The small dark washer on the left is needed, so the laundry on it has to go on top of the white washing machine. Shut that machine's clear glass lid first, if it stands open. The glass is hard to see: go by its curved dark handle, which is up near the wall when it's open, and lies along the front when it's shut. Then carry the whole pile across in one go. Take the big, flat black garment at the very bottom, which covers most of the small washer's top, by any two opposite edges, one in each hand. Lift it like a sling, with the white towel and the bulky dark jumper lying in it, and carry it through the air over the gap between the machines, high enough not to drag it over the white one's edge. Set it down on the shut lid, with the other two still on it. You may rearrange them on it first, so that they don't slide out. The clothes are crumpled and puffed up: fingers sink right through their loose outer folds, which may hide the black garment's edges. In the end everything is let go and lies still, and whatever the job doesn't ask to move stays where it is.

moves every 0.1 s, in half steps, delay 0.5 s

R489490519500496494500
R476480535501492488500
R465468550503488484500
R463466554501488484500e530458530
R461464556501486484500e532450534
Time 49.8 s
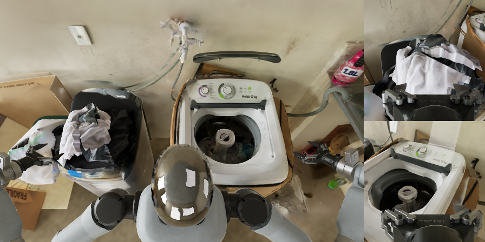C559 R642744363457557569585502552102e627714238 L354742361539557572588499453102e378713236

R472480536499490488500
R472480536501492488500
R468474546501490486500
R459466556503486484500
R474476539501490488500e518472533
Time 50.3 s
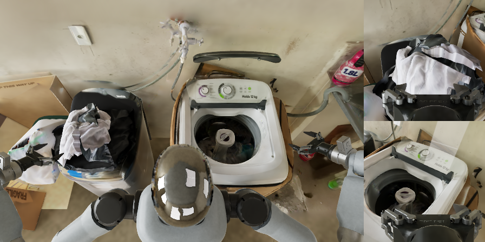C559 R636738373458561567581492558102e631709243 L354742361539557572588499453102e378713236

R474476537501490488500e518470535
R468474548501490484500
R461468556501488482500
R472478538501490490500
R474478537501490490500
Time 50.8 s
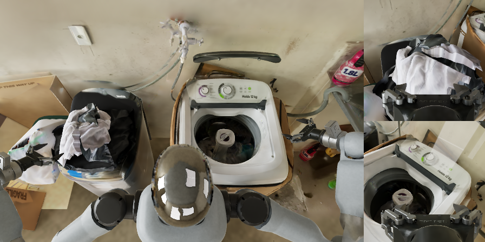C559 R628731384460565564574482565102e637703253 L354742361539557572588499453102e378713236

R472472546501490486500
R459464556503488484500
R474474539501492490500
R476476539501492488500
R472470548501490484500
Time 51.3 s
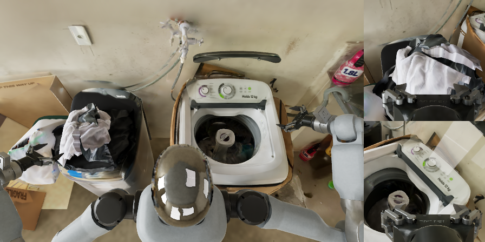C559 R621725395462569561566473571102e641698264 L354742361539557572588499453102e378713236

R459462556503486484500
R474474539503492490500
R476476537501492490500
R472470548501490486500
R461462558503488484500
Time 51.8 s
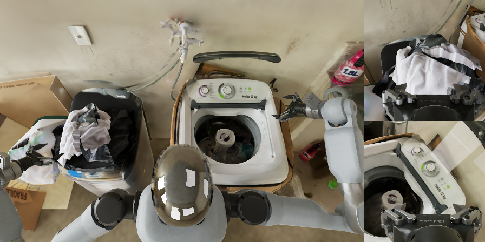C559 R614719406466573559556465575102e643693278 L354742361539557572588499453102e378713236

R474474539501492490500
R476474537501492490500
R473470550501490486500
R461464556503488484500
R474476539501492490500
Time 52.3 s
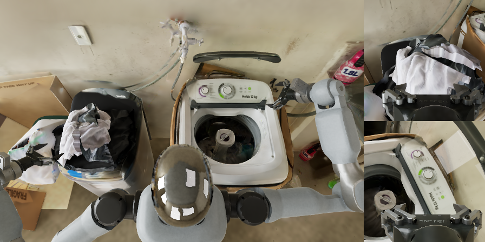C559 R606712418470577557543458580102e643688294 L354742361539557572588499453102e378713236

R476476537501492490500
R474472547501490486500e475452551
R461466556501488484500e465440560
R478474539501494488500
R478476539501492488500
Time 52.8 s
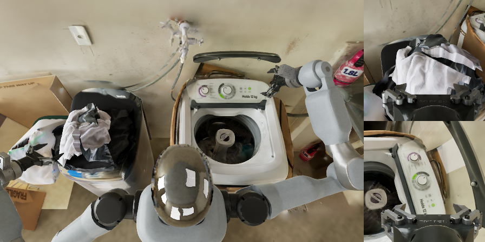C559 R598705429474579556531452582102e640681309 L354742361539557572588499453102e378713236

R475474549501490484500
R463468558503488484500
R478478535501494490500e469456528
R482488537502496492500e467456526
R479490553501492486500
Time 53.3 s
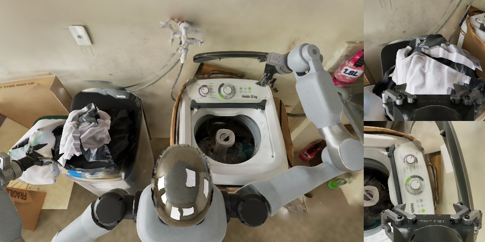C559 R592699440479581555519449584102e633671321 L354742361539557572588499453102e378713236

R478494539499494490500
R484512535500498494500
R490528539500498496500
R488542537e479496523
R493542528e487496515
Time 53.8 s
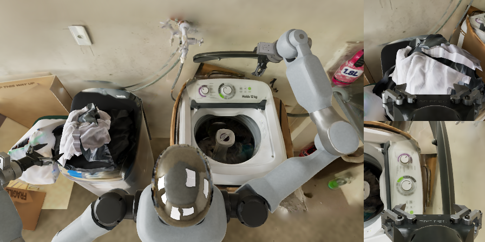C559 R585694451484582554506446584102e625662331 L354742361539557572588499453102e378713236

R501536522
R499518512
R497516510
R497516512
R495520510
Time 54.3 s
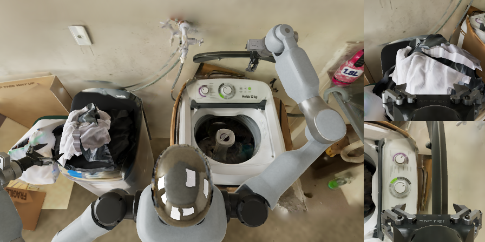C559 R580698460485583554501445584102e618660338 L354742361539557572588499453102e378713236

R496516508
R496512508
R496512508
R498512508e494494502
R498514508e494492502
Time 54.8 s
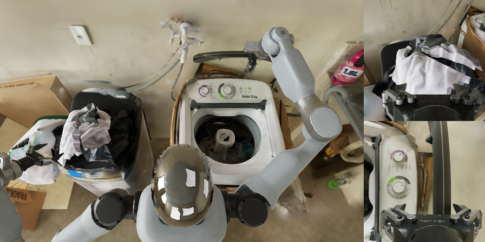C559 R580704464486583554501445584102e616661340 L354742361539557572588499453102e378713236

R502506506
hold
hold
hold
hold
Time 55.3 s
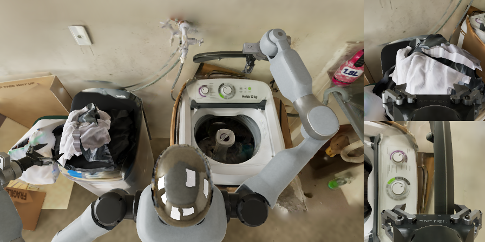C559 R579707466486583554501446584102e616661342 L354742361539557572588499453102e378713236

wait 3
R499490478
R498482456500498502500
R497476438500496504500
R496476432500496506500
R496474428500496506500
R495484446
R495486446498496504487
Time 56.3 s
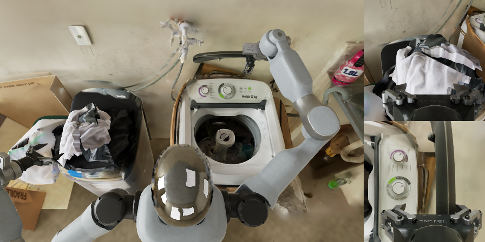C559 R579707464486583554501446584102e617660340 L354742361539557572588499453102e378713236

R495486434498494506487
R494484420498494508490
R495496444498496506500
R495498444496494506486e522502457
R496496430496494506487e525504447
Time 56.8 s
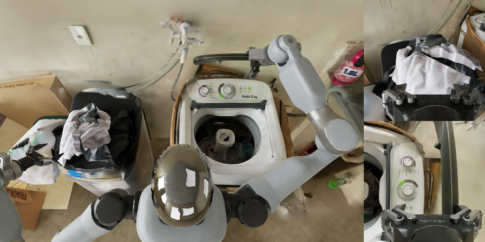C559 R579701450481582555501445583101e625660329 L354742361539557572588499453102e378713236

R496498418496494506490
R495504442496496504500
R495508442498496504486
R494510428498494506486
R494512416496492508489
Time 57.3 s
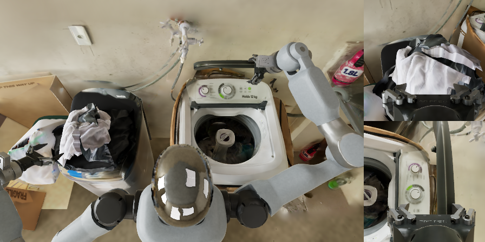C559 R579697436474580554501444583085e632663318 L354742361539557572588499453102e378713236

R493516442494494506500
R493520442496494506491
R494524428498492508492e519538443
R492526424498492508494e517544441
R492532428500492508500
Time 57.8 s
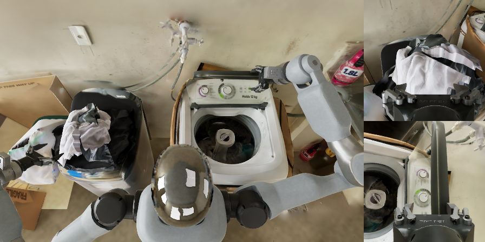C559 R579695421468578554501443582069e638668306 L354742361539557572588499453102e378713236

R494534426503490510500
R495528444500492506500
R495530446502494506500
R495534438507492510500
R495530448502494508500
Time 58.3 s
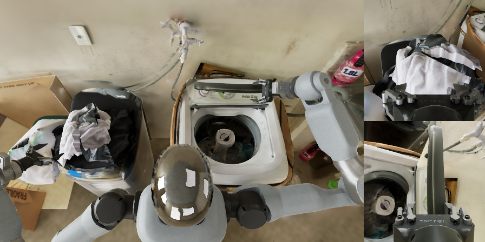C559 R579698406460575553502443582061e642678293 L354742361539557572588499453102e378713236

R495530452502494506500
R495536446506492508500
R495542440507492510500
R495540446506492508500
R495542450506494508500
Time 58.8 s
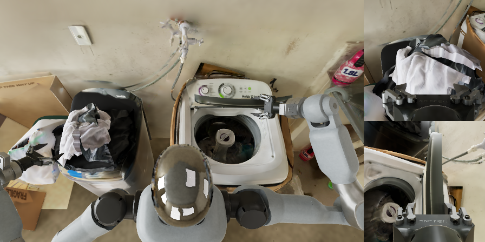C559 R578704392451569554501439579060e643695280 L354742361539557572588499453102e378713236

R497542452504494508500
R498546456504494506500e466538430
R498548458506496506500e464528424
R500554458504498504500
R500558460502498502500
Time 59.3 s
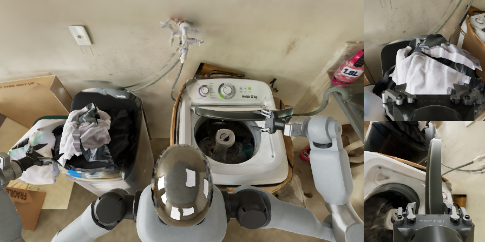C559 R577711380443562554500434575060e639712266 L354742361539557572588499453102e378713236

R498560464502498502507
R498566466500498502507e458502430
R498572468498500500512e464484430
R500578470494500500507
R501580480494500500511
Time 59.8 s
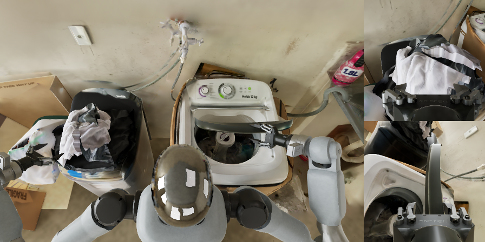C559 R577720369437554556501428570059e630723250 L354742361539557572588499453102e378713236

R499580488494500500507
R500586496494502500513e488476471
R500590506494502500509e497472478
R501598514492502500515
R501598526492504500510
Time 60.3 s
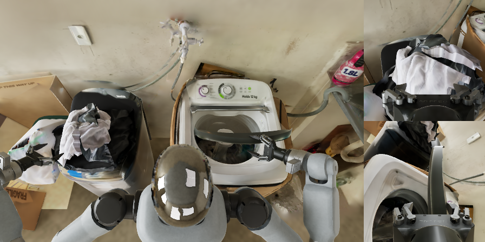C559 R577730361434550556500426567073e620727236 L354742361539557572588499453102e378713236

R502598540494504498510
R505598552496504498505
R503594566496506500500
R504588578498508500500
R505576590500508500500e549540563
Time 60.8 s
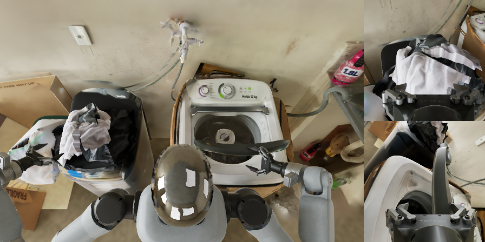C559 R576746350432551553499428569094e609725224 L354742361539557572588499453102e378713236

R505556600500508502500e560540571
R504518612502508504500
R504502612504506502500
R504488612504508502500
R504478612506508504500
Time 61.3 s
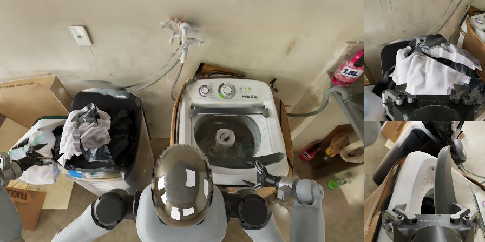C559 R576769340432555548497432573100e600726218 L354742361539557572588499453102e378713236

R503462604508508504500
R503450598508508504500
R503450592508508506500
R503452588510506505505e540528546
R502452582510506505505e534528542
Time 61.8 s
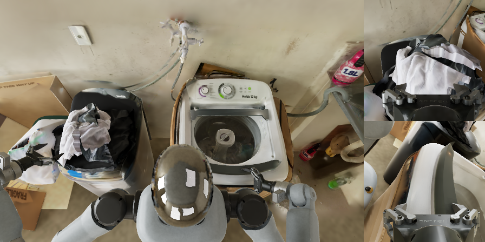C559 R576784336433560544496438579098e600727218 L354742361539557572588499453102e378713236

R502452576510508503505
R502452572510508503500
R502452570512506503505
R502452570512506505505
R502452570512506505505
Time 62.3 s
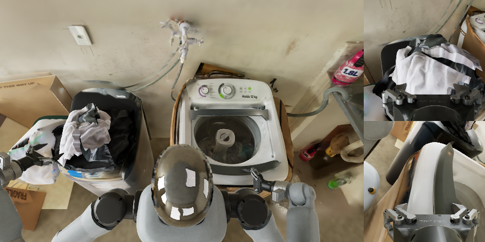C559 R576785336433561542497441581097e601727219 L354742361539557572588499453102e378713236

R502452570512506505505
R502452570512508505505
R502452570512508505505
R502454570512508505505
R502454570514506505505
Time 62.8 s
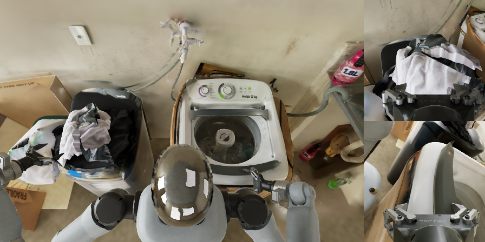C559 R576785336433562541496442581097e602727219 L354742361539557572588499453102e378713236

R502454570514506505505
R502454570514506505505
R502452570512508505505
R502454570512508505505
R502454570514508505505
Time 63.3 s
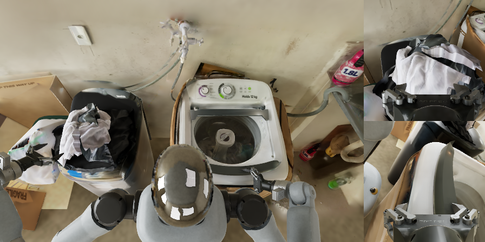C559 R576785336433562541497442582097e602727219 L354742361539557572588499453102e378713236

R502454570514508505505
R500500500500500500505
R500500500500500500505
R501496514
R501494516
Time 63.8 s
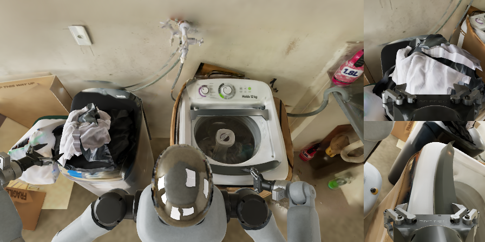C559 R576785336433562541496443582097e603726220 L354742361539557572588499453102e378713236

R501492514
R501492514
R503490512
R503490510
R503490520
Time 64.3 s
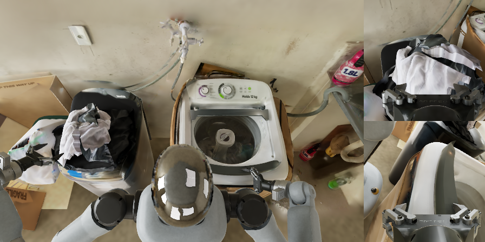C559 R576785335433563540496443582101e604725220 L354742361539557572588499453102e378713236

R501468522e512492505 L496502502
R501444522 L492504504500498498500
R499418524506504502500 L490508507500496498493e496472494
R498428506 L488510509500494498493e496464492
R498430502 L488514505498496498495
R500458500e518464499 L492508504
R491464513496502500500e531462510 L490506507500496498495
R481454525490506503500 L486508509500494498495e496480500
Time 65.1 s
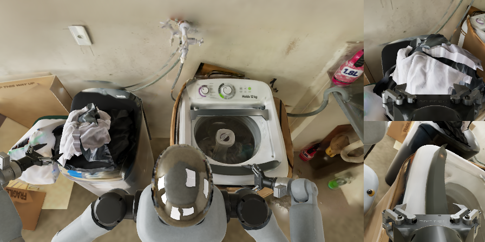C559 R576777339433561542498442581101e606723220 L353742362538556573589499454101e378713236

R481456525492504502500 L488508507e494474498
R476474533488506505500 L488512505498496498494
R468484548482510507500 L488510507498496498495
R461482552484510507500e561476561 L488510507498496498500
R461486552484510507500e557474565 L488508509500494498494
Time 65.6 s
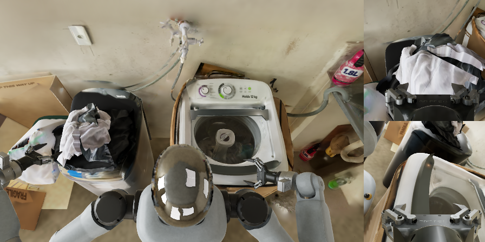C559 R575763342433561542501444583101e612715222 L351744363537556574590497458093e377709236

R461490552482510509500 L488510509500494498495
R461490556482512509500 L488510507500496498500e494486504
R463490558482514509500 L486510507500496498494e494484504
R461488556482512509500 L486512507498496498495
R463490556480512509500 L488510507500496498500
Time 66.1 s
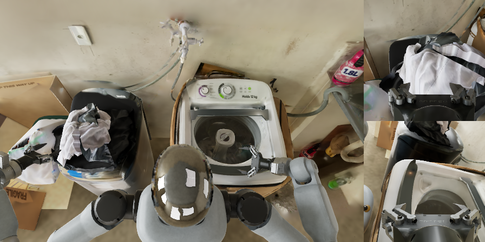C559 R569757352433562541511453588101e623711232 L348746365535556575592496460087e376706236

R461492556480512509500 L486510509500494498494
R457492554480512507500 L486510509500494496495
R460494548482512507500 L488508509
R454496542482512507500 L486510509500496498494
R446498539478516509500 L484510509500494498495
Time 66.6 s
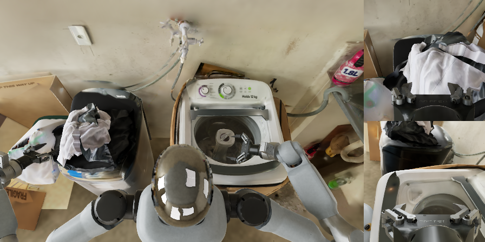C559 R557753368432562539527472592101e637704254 L345748367533555576593494464079e375704237

R451498529482512507500 L488508507500494498500
R449502521482510507500 L488508509500494498494
R439504521480514509500 L488510509500494498495
R445506515482512507500 L488510507e494490506
R444506511482510507500 L488508507498496496494e492488508
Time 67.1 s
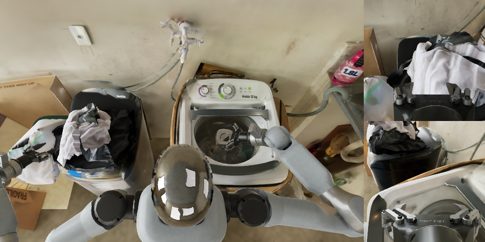C559 R547751380431562537540489591101e643696275 L342750368531555578594492468073e374705239

R435504513480512509500 L486512507498496496494
R443504513482512507500 L486510507500496498500
R443504513482512509500 L486510509500494498494
R435502517481514511500 L487508511500494498495
R441502515482510507500e472466570 L488508507
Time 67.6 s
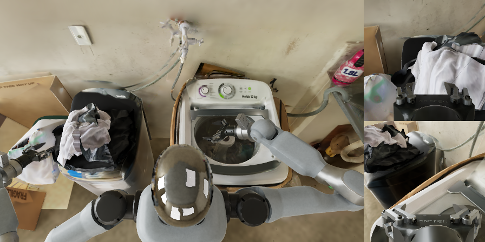C559 R531750387430562536553510584101e643686295 L339752370528554579596490473065e373705240

R441502513484510507500e468466570 L488508507500496498495
R439502519482514509500 L486510509500494498495
R443504513484510509500 L488510509
R440506509486508507500 L488508509500496498494
R432508508486510505500 L486508509500494496495e494490508
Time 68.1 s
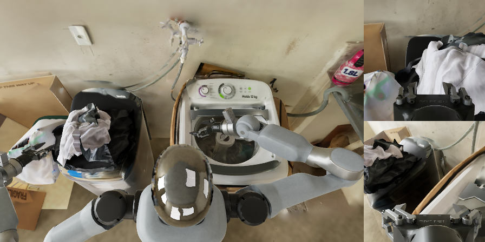C559 R515750391429562534561530573101e638680313 L336755372526554580597488477057e372705242

R434506503490506505500 L488510507500494496500e494488508
R434510499494504504487 L488512505498496498494
R432514498494504502487 L488512507498496498495
R427516490494500502490 L486510509
R429516490498500502485 L486510507500496498494
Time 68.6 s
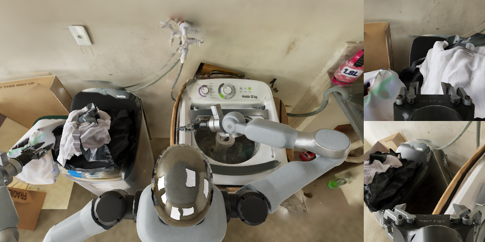C559 R502750395428561533565543562101e631675328 L333756374524554581597487480052e371706243

R429518488500500500487 L486508507500494498494
R427518484498498500491 L488510507
R451512489 L494506506
R454512492500498500488 L492506506500496498495
R440514493500500500488 L488506507500494498495
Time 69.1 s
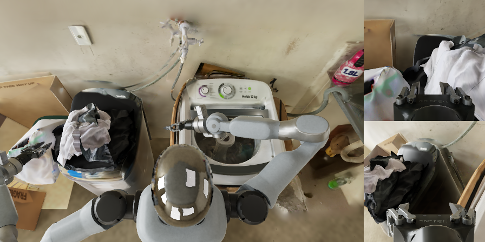C559 R485753396428561532567549556089e619675343 L330759376522554581597484484045e370704245

R425518486500498500492 L488508507500496498500
R451512489 L492506506
R453512490500500502487 L492506504500496498495
R442514493500502502487 L490508507500496498495e494490506
R431518484498498500491 L488508507500496498500e494488508
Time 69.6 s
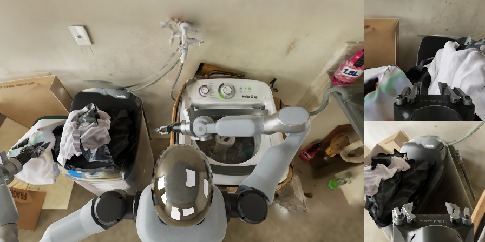C559 R468757394428561533567549555070e606677355 L327760377520553582598483488037e369705247

R451510491 L490508503
R462508494500500500488 L492508502498498500495
R464510496500500500488 L494506504498498498495
R463508490500498500492 L494506504
R472506495 L494506502500498500500
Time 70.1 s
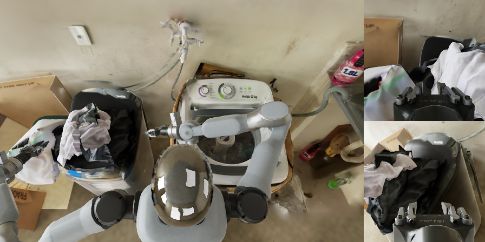C559 R454761391428561533567550555054e593680363 L325762379518553583598481491032e368705248

R476504495 L496504502
R480504497
R484504499 L498502502500498498500
R486504497
R488502497 L498502502
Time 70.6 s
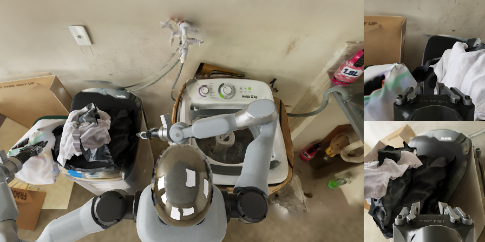C559 R444763390428561532567549556042e583683368 L323763380517553583598480493027e368704250

R488502497 L496502502
R488502499 L496502502
R492502498
R496500498
hold
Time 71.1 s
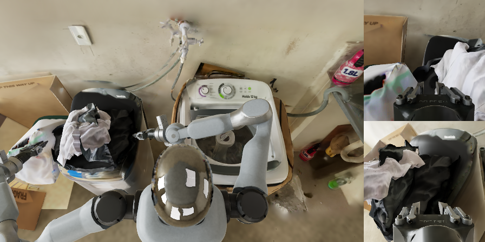C559 R440764389428561532567549556042e579684369 L323764380517553583598479494027e367704250

hold
hold
R494510500 L502514504500498500500
R490522505498498500500 L504526506
R484540507498496500500 L506548508498494500500
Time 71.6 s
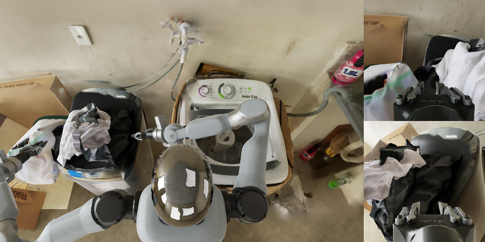C559 R438764389428561532567549556042e577685370 L322764380516553583598479494027e367704251

R485550513498494500500 L505558512498494500500
R490536507 L508540506
R493532510 L502532506498496500500
R486534507500496500500 L500534508
R488538505 L506536506498498500500
R492530506500498498500 L500528504
R492524504 L498520504
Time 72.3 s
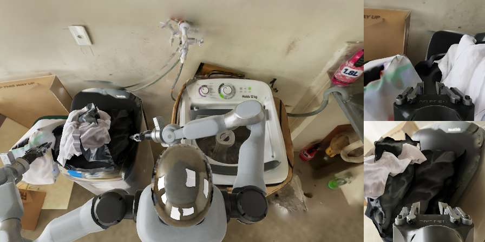C559 R435771390427561529565551557042e574689371 L323773382514554583598479497027e367706252

R492520502500496500500 L496516504500498500500
R494524500e484500503 L496514502
R498526498e484498503 L498512500
R500528494 L498510502
R500500500500500500500 L500500500
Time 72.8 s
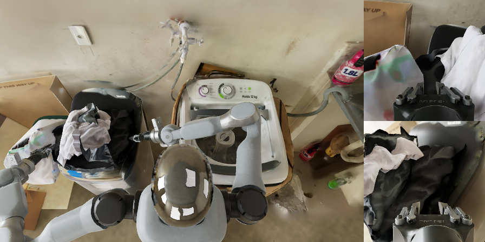C559 R432778392426561528564551558042e570693371 L324781384512554583598479499027e367707254

R500500500 L500500500
hold
R500504500
hold
hold
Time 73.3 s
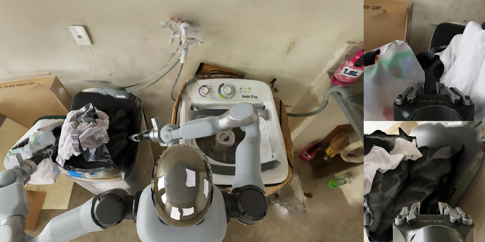C559 R431779394425560528563551559042e569694371 L324783384512554583598479500027e366708255

hold
hold
hold
hold
hold
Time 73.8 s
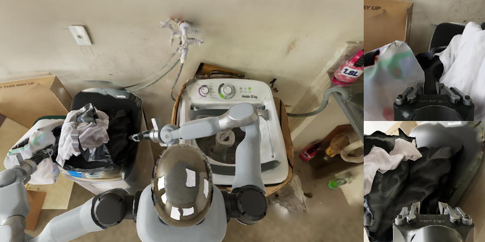C559 R431779394425560528563551558042e569694371 L324783384512554583598479500027e366708255

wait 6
R500502498 L498502500
R500504498500498498500 L498502498
R498508496 L494504496
R498512496 L492504496
R498516494500498496500 L490506497
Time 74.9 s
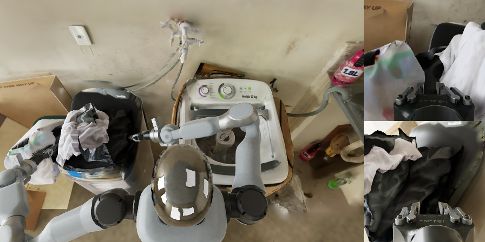C559 R431779394425560528563551559042e569694371 L324783384512554583598479500027e366708255

R498518492e486496503 L490506497
R499520490 L488506497
R501524490498496496500 L488506495
R501522488496496496500 L490506497
R501518488 L490506497
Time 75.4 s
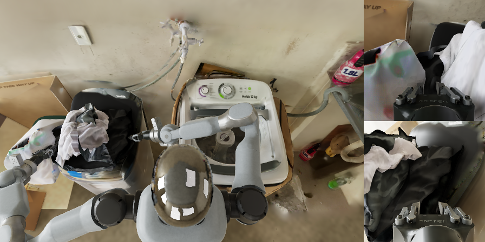C559 R430780394425560528563551559042e569694371 L324784384512554583598479500027e366708255

R501516486 L492504496
R501516486 L492504496
R501514486 L492504496
R503514486 L492504496
R503514486 L492504496
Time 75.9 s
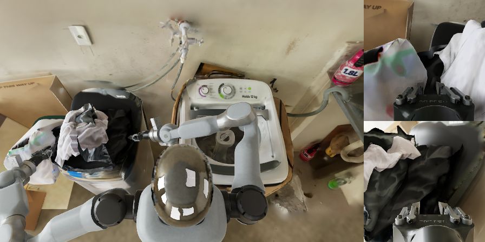C559 R430781395425561527562550560042e567693372 L323785383512554583598479499027e366708256

R501514486 L492504496
R501514486 L492504496
R503514486 L492504496
R503514486 L492504496
R501514486 L492504496
R501514486 L492504496
R503514486498498498460 L492504496498498500473
R503514486498500498460 L494504496498498500473
R499510482496498498470 L494504496498498500474
R499508480496498498480 L496504496498498500475
R499508480498496498483 L496504496498498500475
R499508480498496498485 L496504496
R499510480498496498486 L496504496
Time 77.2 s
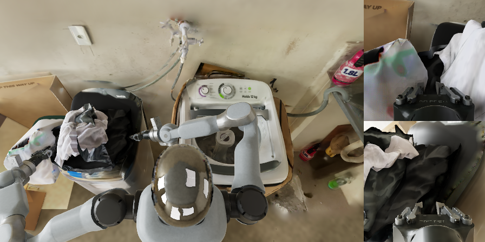C559 R431781395426561528563549560026e567693372 L322785384512554583598479499026e366708256

R499510480498496498486 L496504498
R499508480496496498486 L496504498
R499508480 L496504496
R499508480 L496504496
R499508480 L496504498
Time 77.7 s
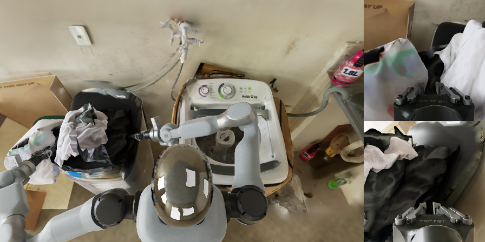C559 R431781396426561528563549560015e567693372 L322785383512554583598478500025e366708256

R499508480 L496504498
R499508480 L496504496
R499508480 L496504496
R499508480 L496504498
R499508480 L496504498
R499508480 L496504496
R499508480 L496504496
R499508480 L496504498
R499508480 L496504498
R499508480 L496504496
R499508480 L496502496
R499508480 L496500498
R499508480 L496498496500500500514
R499508480 L494498496
R499508480 L490498497
R499508480 L494496500500500500496
R499508480 L498496502500500500493
R499508480 L500500502500502500494
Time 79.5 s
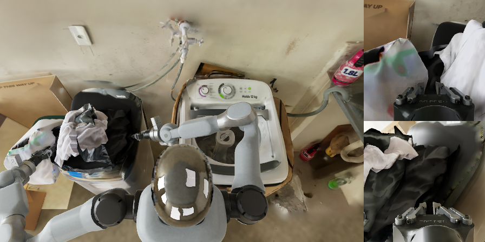C559 R431781396426561528563549559015e567693372 L322785383512554583598478500026e366708256

R499508480 L502504502
R499508480 L504504502
R499508480 L506504502
R499508480 L506504500
R499508480 L506502500
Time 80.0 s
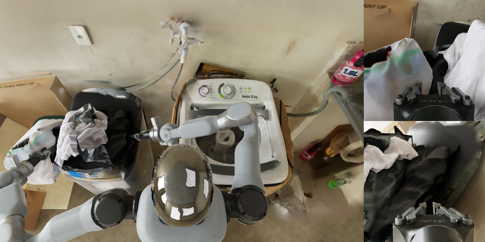C559 R431781395426561528563550559015e567693372 L319785382510555583598479502032e366708256

R499508480 L506502500
R499508480 L506502500
R499508480 L506502500
R499508480 L506502500
R499508480 L506502500
R499508480 L504502500
R499508480 L504502500
R499508480 L504502500
R499508480 L504502500
R499508480 L504502500
R499508480 L504502500
R499508480 L504502500
R499508480 L504502500
R499508480 L504502500500500498469
R499508480 L504502500500500498469
R499508480 L496504500500498500479
R499508480 L498502498500500500486
R499508480 L498502498500500502486
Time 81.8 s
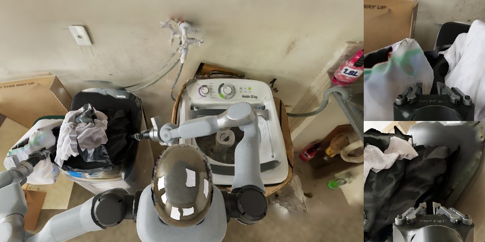C559 R431781395426561528563550559015e567693372 L319785383511554583598479501031e365708257

R499508480 L498502498500500502486
R499508480 L498502498
R499508480 L498502498
R499508480 L498502498
R499508480 L498502498
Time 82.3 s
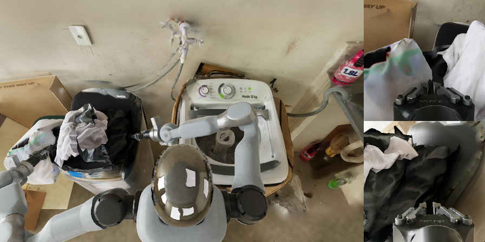C559 R431781395426561528563550559015e567693372 L320785383512554583598478500014e365708257

R499508480 L498502498
R499508480 L498502498
R499508480 L498502498
R499508480 L498502498
R499508480 L498502498
R499508480
R499508480
R499508480
R499508480 L498502498
R497498480 L502488498
R493488480 L506476500
R489468481 L512454501
R483450483 L518434507
R477432489 L529422515
R476424495 L535418518
R478420501 L543416524
R482418507e508478498 L550412527
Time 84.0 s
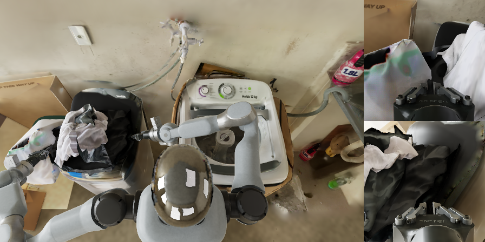C559 R431781395427563527564549559015e567693372 L320784382511555583598479501014e366707256

R489416513e514480497 L558408533
R497414522 L556404537506502500490
R510412532502504504490 L548402542508502502490e498468496
R518410537502506504490 L544400544508502504490e492458500
R526416539504506502490 L547408548506504504490
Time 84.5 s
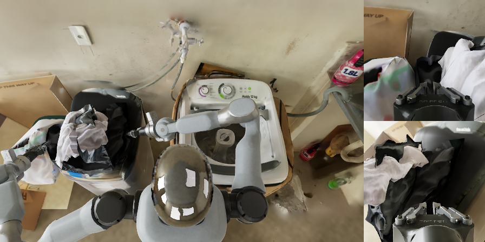C559 R427767392427564524563550559015e567685371 L326768383510557582598479502014e368705249

R530416540504506504490e544488490 L549406552508506502490
R534416542504508504490e548496489 L547408552508506502490e487474521
R534416540504508504490 L547404554508504502490e487466523
R534416538504506504490 L549410552506504502490
R534412540504506504490 L549410552506504502490
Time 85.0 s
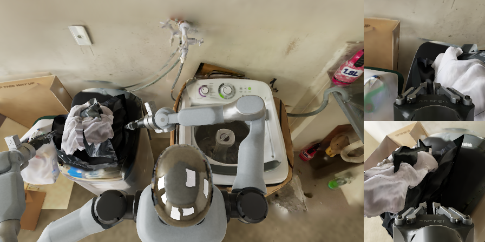C559 R429751395427564524564551558015e572679370 L340751390513557581597478500014e368700247

R522438529504506504490e526494491 L526434533508502502490
R505462518504504504490e512506497 L505462516508502504490
R499482510 L494478504
R499480510 L494476506
R499478510 L494474506506498500490
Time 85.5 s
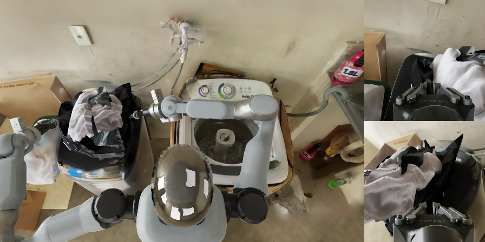C559 R438736401428565527566550556014e580675368 L354734401516557580597477496014e365695253

R499478510 L494474506506498500490
R501484510 L494478504
R500490508 L494486504
R500494506 L496492502
R500496504 L498496502
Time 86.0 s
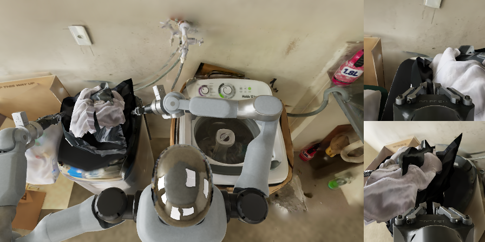C559 R440732403429564528567550555014e583675367 L356731403517557581597478495014e364691255

R500496502
hold
hold
hold
hold
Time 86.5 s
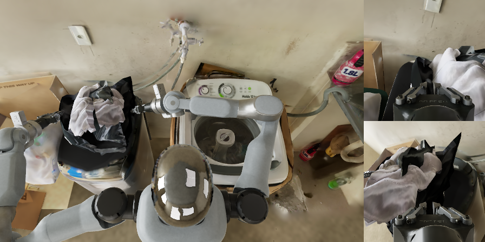C559 R439730404428563529566550555014e583675367 L356728404517555582598479495014e365691255

R524494501 L522494503
R546488502 L544488506500502500490
R562484501500502500490 L566486505
R568482496 L572488504498506500490
R570482496500502500490e564508469 L574488504
R546488498e543512480 L550494501
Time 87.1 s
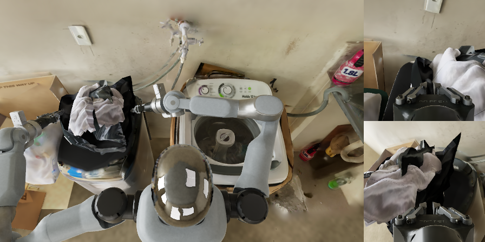C559 R440729404428563529566550555014e584675366 L356728404516555582598479495014e365691255

R544490498 L552494503
R558490497500502500490 L562492505498504500490
R570482498 L572486506
R546486496 L552494503
R546488498500502500490 L552494503500504502490
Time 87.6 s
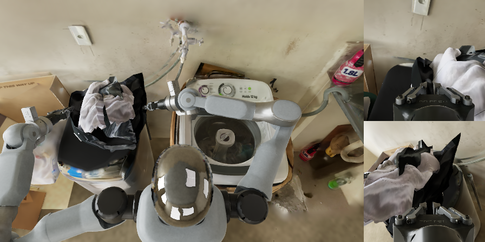C559 R456725406429563531568550554014e598674360 L370723406518554582597478493014e365688255

R558486497 L562490505
R570480498500502500490 L572486506500506502490
R544486498 L552492503
R544488498e530484464 L550494501
R558488497500502500490e538482454 L562492505
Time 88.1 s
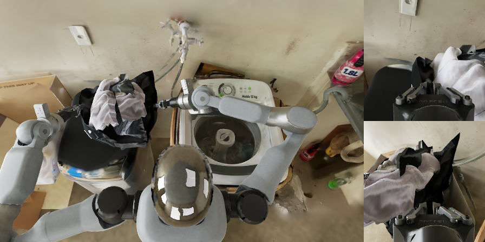C559 R469721406429562533569550553014e609675353 L383720408519555582597478492014e364686256

R572486500 L572488506500504500490
R546494498 L552492503
R546496498 L548494501
R560496497498500500490 L560494503500502502490
R572494498498502502490e537490440 L572492504
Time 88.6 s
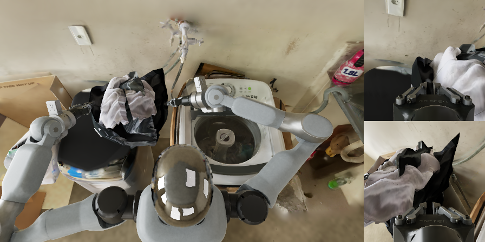C559 R481718406429562534569550552014e618674345 L396717409521554581597478490014e363686259

R546496498e522480459 L550492501e494524532
R550502497 L550496499e494526534
R562504497 L562500499498502502490
R572504498 L574502500
R546500500e510464457 L550500499
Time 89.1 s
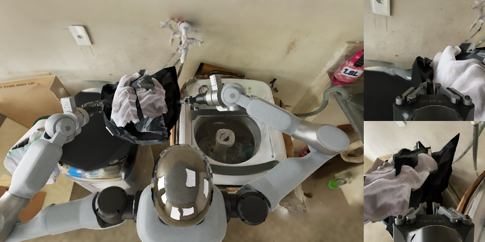C559 R499714407430562535570550551014e628674332 L412715411522555581597478489014e361688267

R550500499 L548500497
R564504499 L560502499
R580504502 L572500500
R556504503 L548498499
R556504505 L546498500
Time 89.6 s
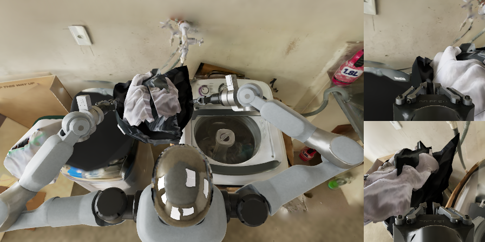C559 R513714407429561535570551551013e633670320 L426713411522555581597478488014e359691278

R568502504e492456458 L558498501
R580500506 L572496500
R554502505 L548498499
R552504503 L548500497e508482542
R564502501e491470472 L558502499e513476557
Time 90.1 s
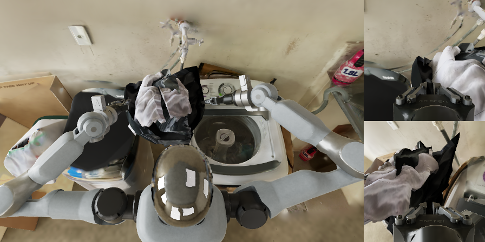C559 R526714406429561535569551551013e634659309 L440714411522555580597478488014e359691289

R576502502e488468471 L568504498
R554502503 L546504498
R554502503 L546502498
R564500501e495488482 L558504499
R576502502e495486482 L570504500
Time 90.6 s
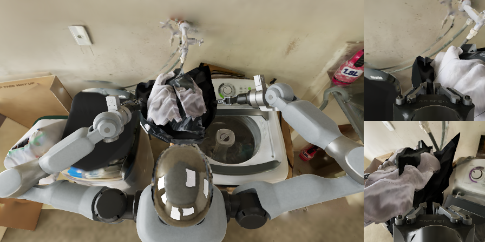C559 R542714406429561535569551551013e633652301 L455713411522555581597478488014e361690304

R554502503 L546504500
R554502501 L544504498
R566502497e491482488 L558504495
R576504496e485472489 L570506494e548466566
R554504499 L542504498e528466535
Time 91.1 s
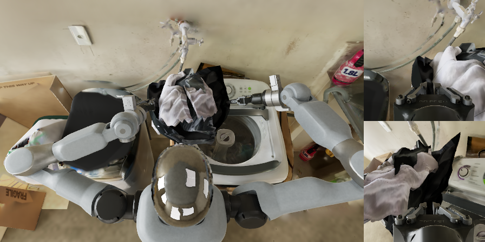C559 R557714406429561535569551551013e632649296 L470713411522555581597478488014e367686321

R552504493 L540506494
R561506487e487478491 L553508487
R573508484e482470495 L565510485
R554506491 L540508490e533456524
R551506487 L539508486e535446516
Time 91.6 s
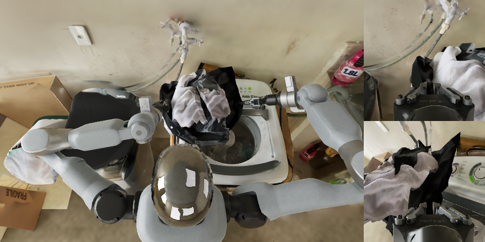C559 R572715405429562535569551551013e631646293 L484713410523555580597478488014e377681338

R561508479e484476497 L549510479
R573512476e482472501 L559518473
R553510485 L537512482e543450514
R553510485 L537512482e546438508
R561508479e494492498 L549512477
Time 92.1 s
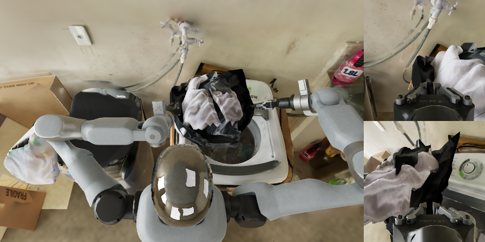C559 R585716402429562535569550551013e629643292 L496715406523555580597477488014e388673348

R573512474e496494500 L556518469
R553510483 L539512480e552450505
R553508485 L535514482e552444497
R561508481 L543514480
R575516476 L549524473
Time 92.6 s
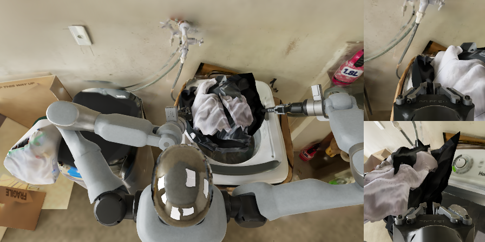C559 R598718397429561535569551552013e628641291 L509717400522555581597477488014e403661354

R547510487 L527514485e544476502
R544520490 L513526489e532480498
R551532485 L511540489
R541528488 L506536492
R528534497 L490538499
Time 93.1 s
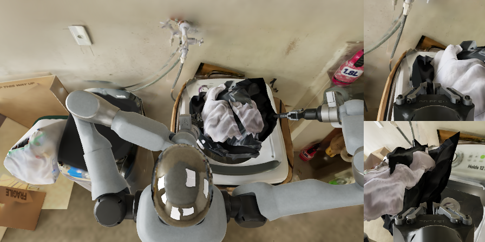C559 R611721391429561535569551552013e629642291 L520720394522555581597478488014e419652358

R522542503e518532501 L480548503
R522552499e520538499 L478556499
R518544501 L480550499
R516534503 L484544499
R514532503 L486542497
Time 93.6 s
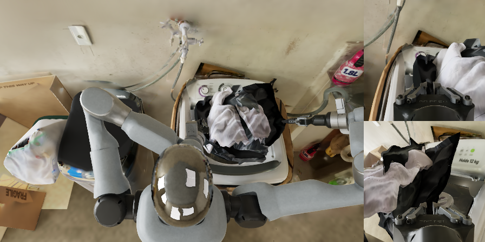C559 R622727388429561535569551551013e632648292 L526726391523554581597477488014e430649360

R508522500 L492528496
R506520498 L494526494
R504524496 L496528494
R504526496e508516498 L494530494
R502518494e506512496 L498522492
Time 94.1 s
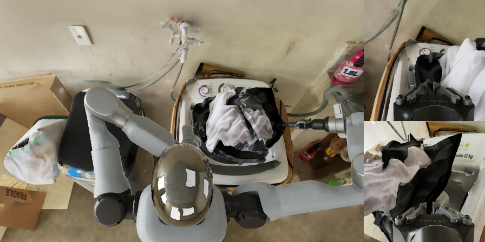C559 R626737388429561536570550551013e636656293 L522735392522554581597477489013e430652362

R500516492 L500520492
R500518492 L500522492
R500522492 L498524492498506502490
R500522492 L500524492498506502490e494522508
R499522490 L499524490
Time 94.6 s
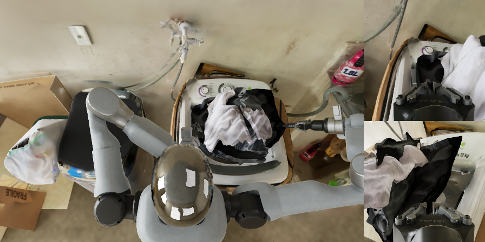C559 R628741390430561537570549551013e637659294 L521739392521554581597478489013e431654363

R497518490 L499520488
R495514490 L501514490
R495512490 L501512490
R495512490 L501512490
R495510490 L501512488
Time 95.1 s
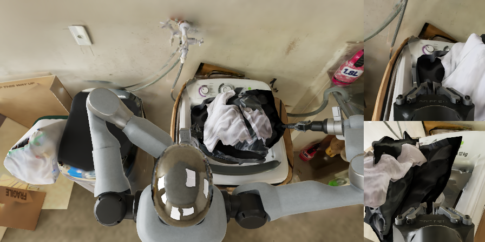C559 R629743390430561537570549551013e638661294 L520742393522554581597477489013e430656364

R495510490 L501512488
R497510490 L503510490
R497508490 L503510490
R498508492 L503510490
R498508492 L503510490
R498508492 L503510490
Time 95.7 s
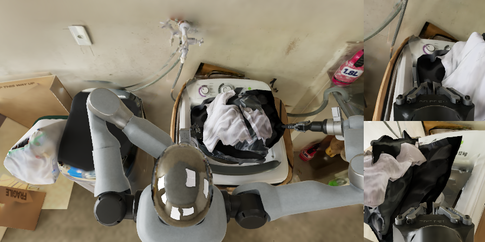C559 R629744390430561537570549551013e638661294 L520743393522554581597478489013e430657364

R498506492 L503510490
R498506492 L503510490
R498506492 L503510490
R500506492 L503510490
R500506492 L503510490
R500506492 L503510490
R500506492498500500506 L501510490500504502506
R500506492 L501508490
R500504494496500500514 L499508490498504502514
R502504494496500500511 L500502492498504502513
R512494495498502500519 L487488491500500502521
R522478499500502498513 L480476491500498500515e476496493
R534464498500502498516 L467462488500498500517e455488482
R540454500500502498510 L459452486500498502511
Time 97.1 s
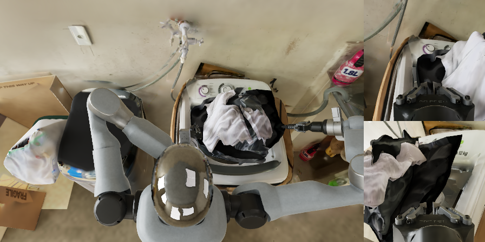C559 R629744390430561537570550551014e638661294 L520743393522554581597478489013e430657364

R548444503504508494514 L446442495500500502514
R552436505507514490510 L434438507500500500510
R554424507509520485516e489466448 L425436516502500500513e380482424
R553418511511524483512 L423438518502500500509e381488412
R528446509509514489507 L451464513500498500506
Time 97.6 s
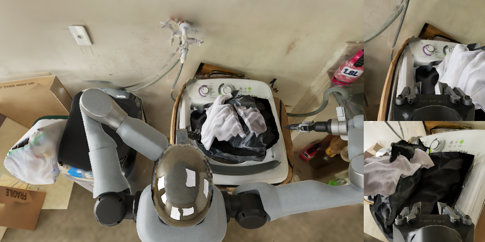C559 R632740388429561536570551551039e637660294 L516737389523555581597478487041e422655361

R508480502 L484490505
hold
L496502502
L496502502
L496502502
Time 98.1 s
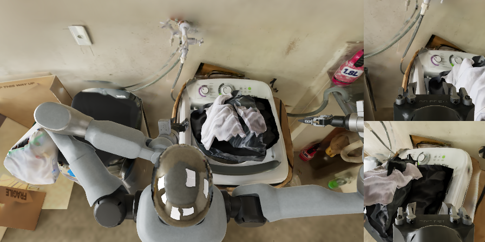C559 R644725389441565548580541544059e635654286 L501723391523554580597479486058e398651346

L496502502
L496502502
hold
hold
hold
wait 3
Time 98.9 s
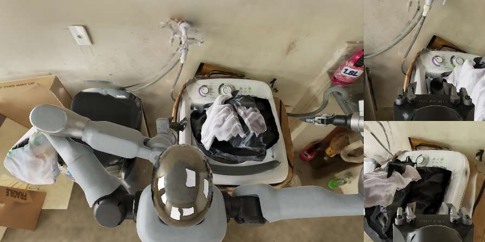C559 R645723389443565550581539543061e635652285 L499721391523555580597479487060e396651344

hold
hold
hold
hold
hold
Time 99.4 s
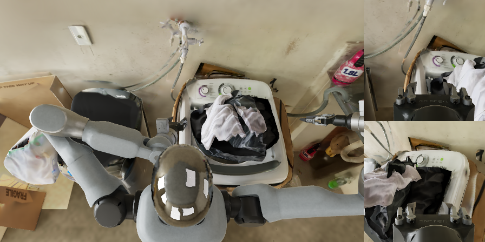C559 R645723389443565550581539543061e635652285 L499722391523555580597479487060e395651344

hold
hold
hold
hold
hold
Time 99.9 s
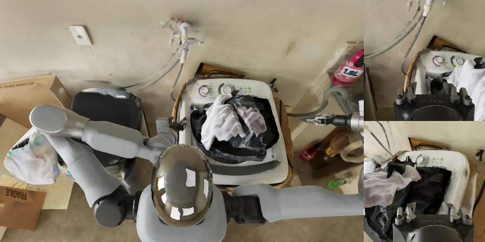C559 R645723389443565550581539543061e635652285 L499722391523555580597479487060e395651344

done
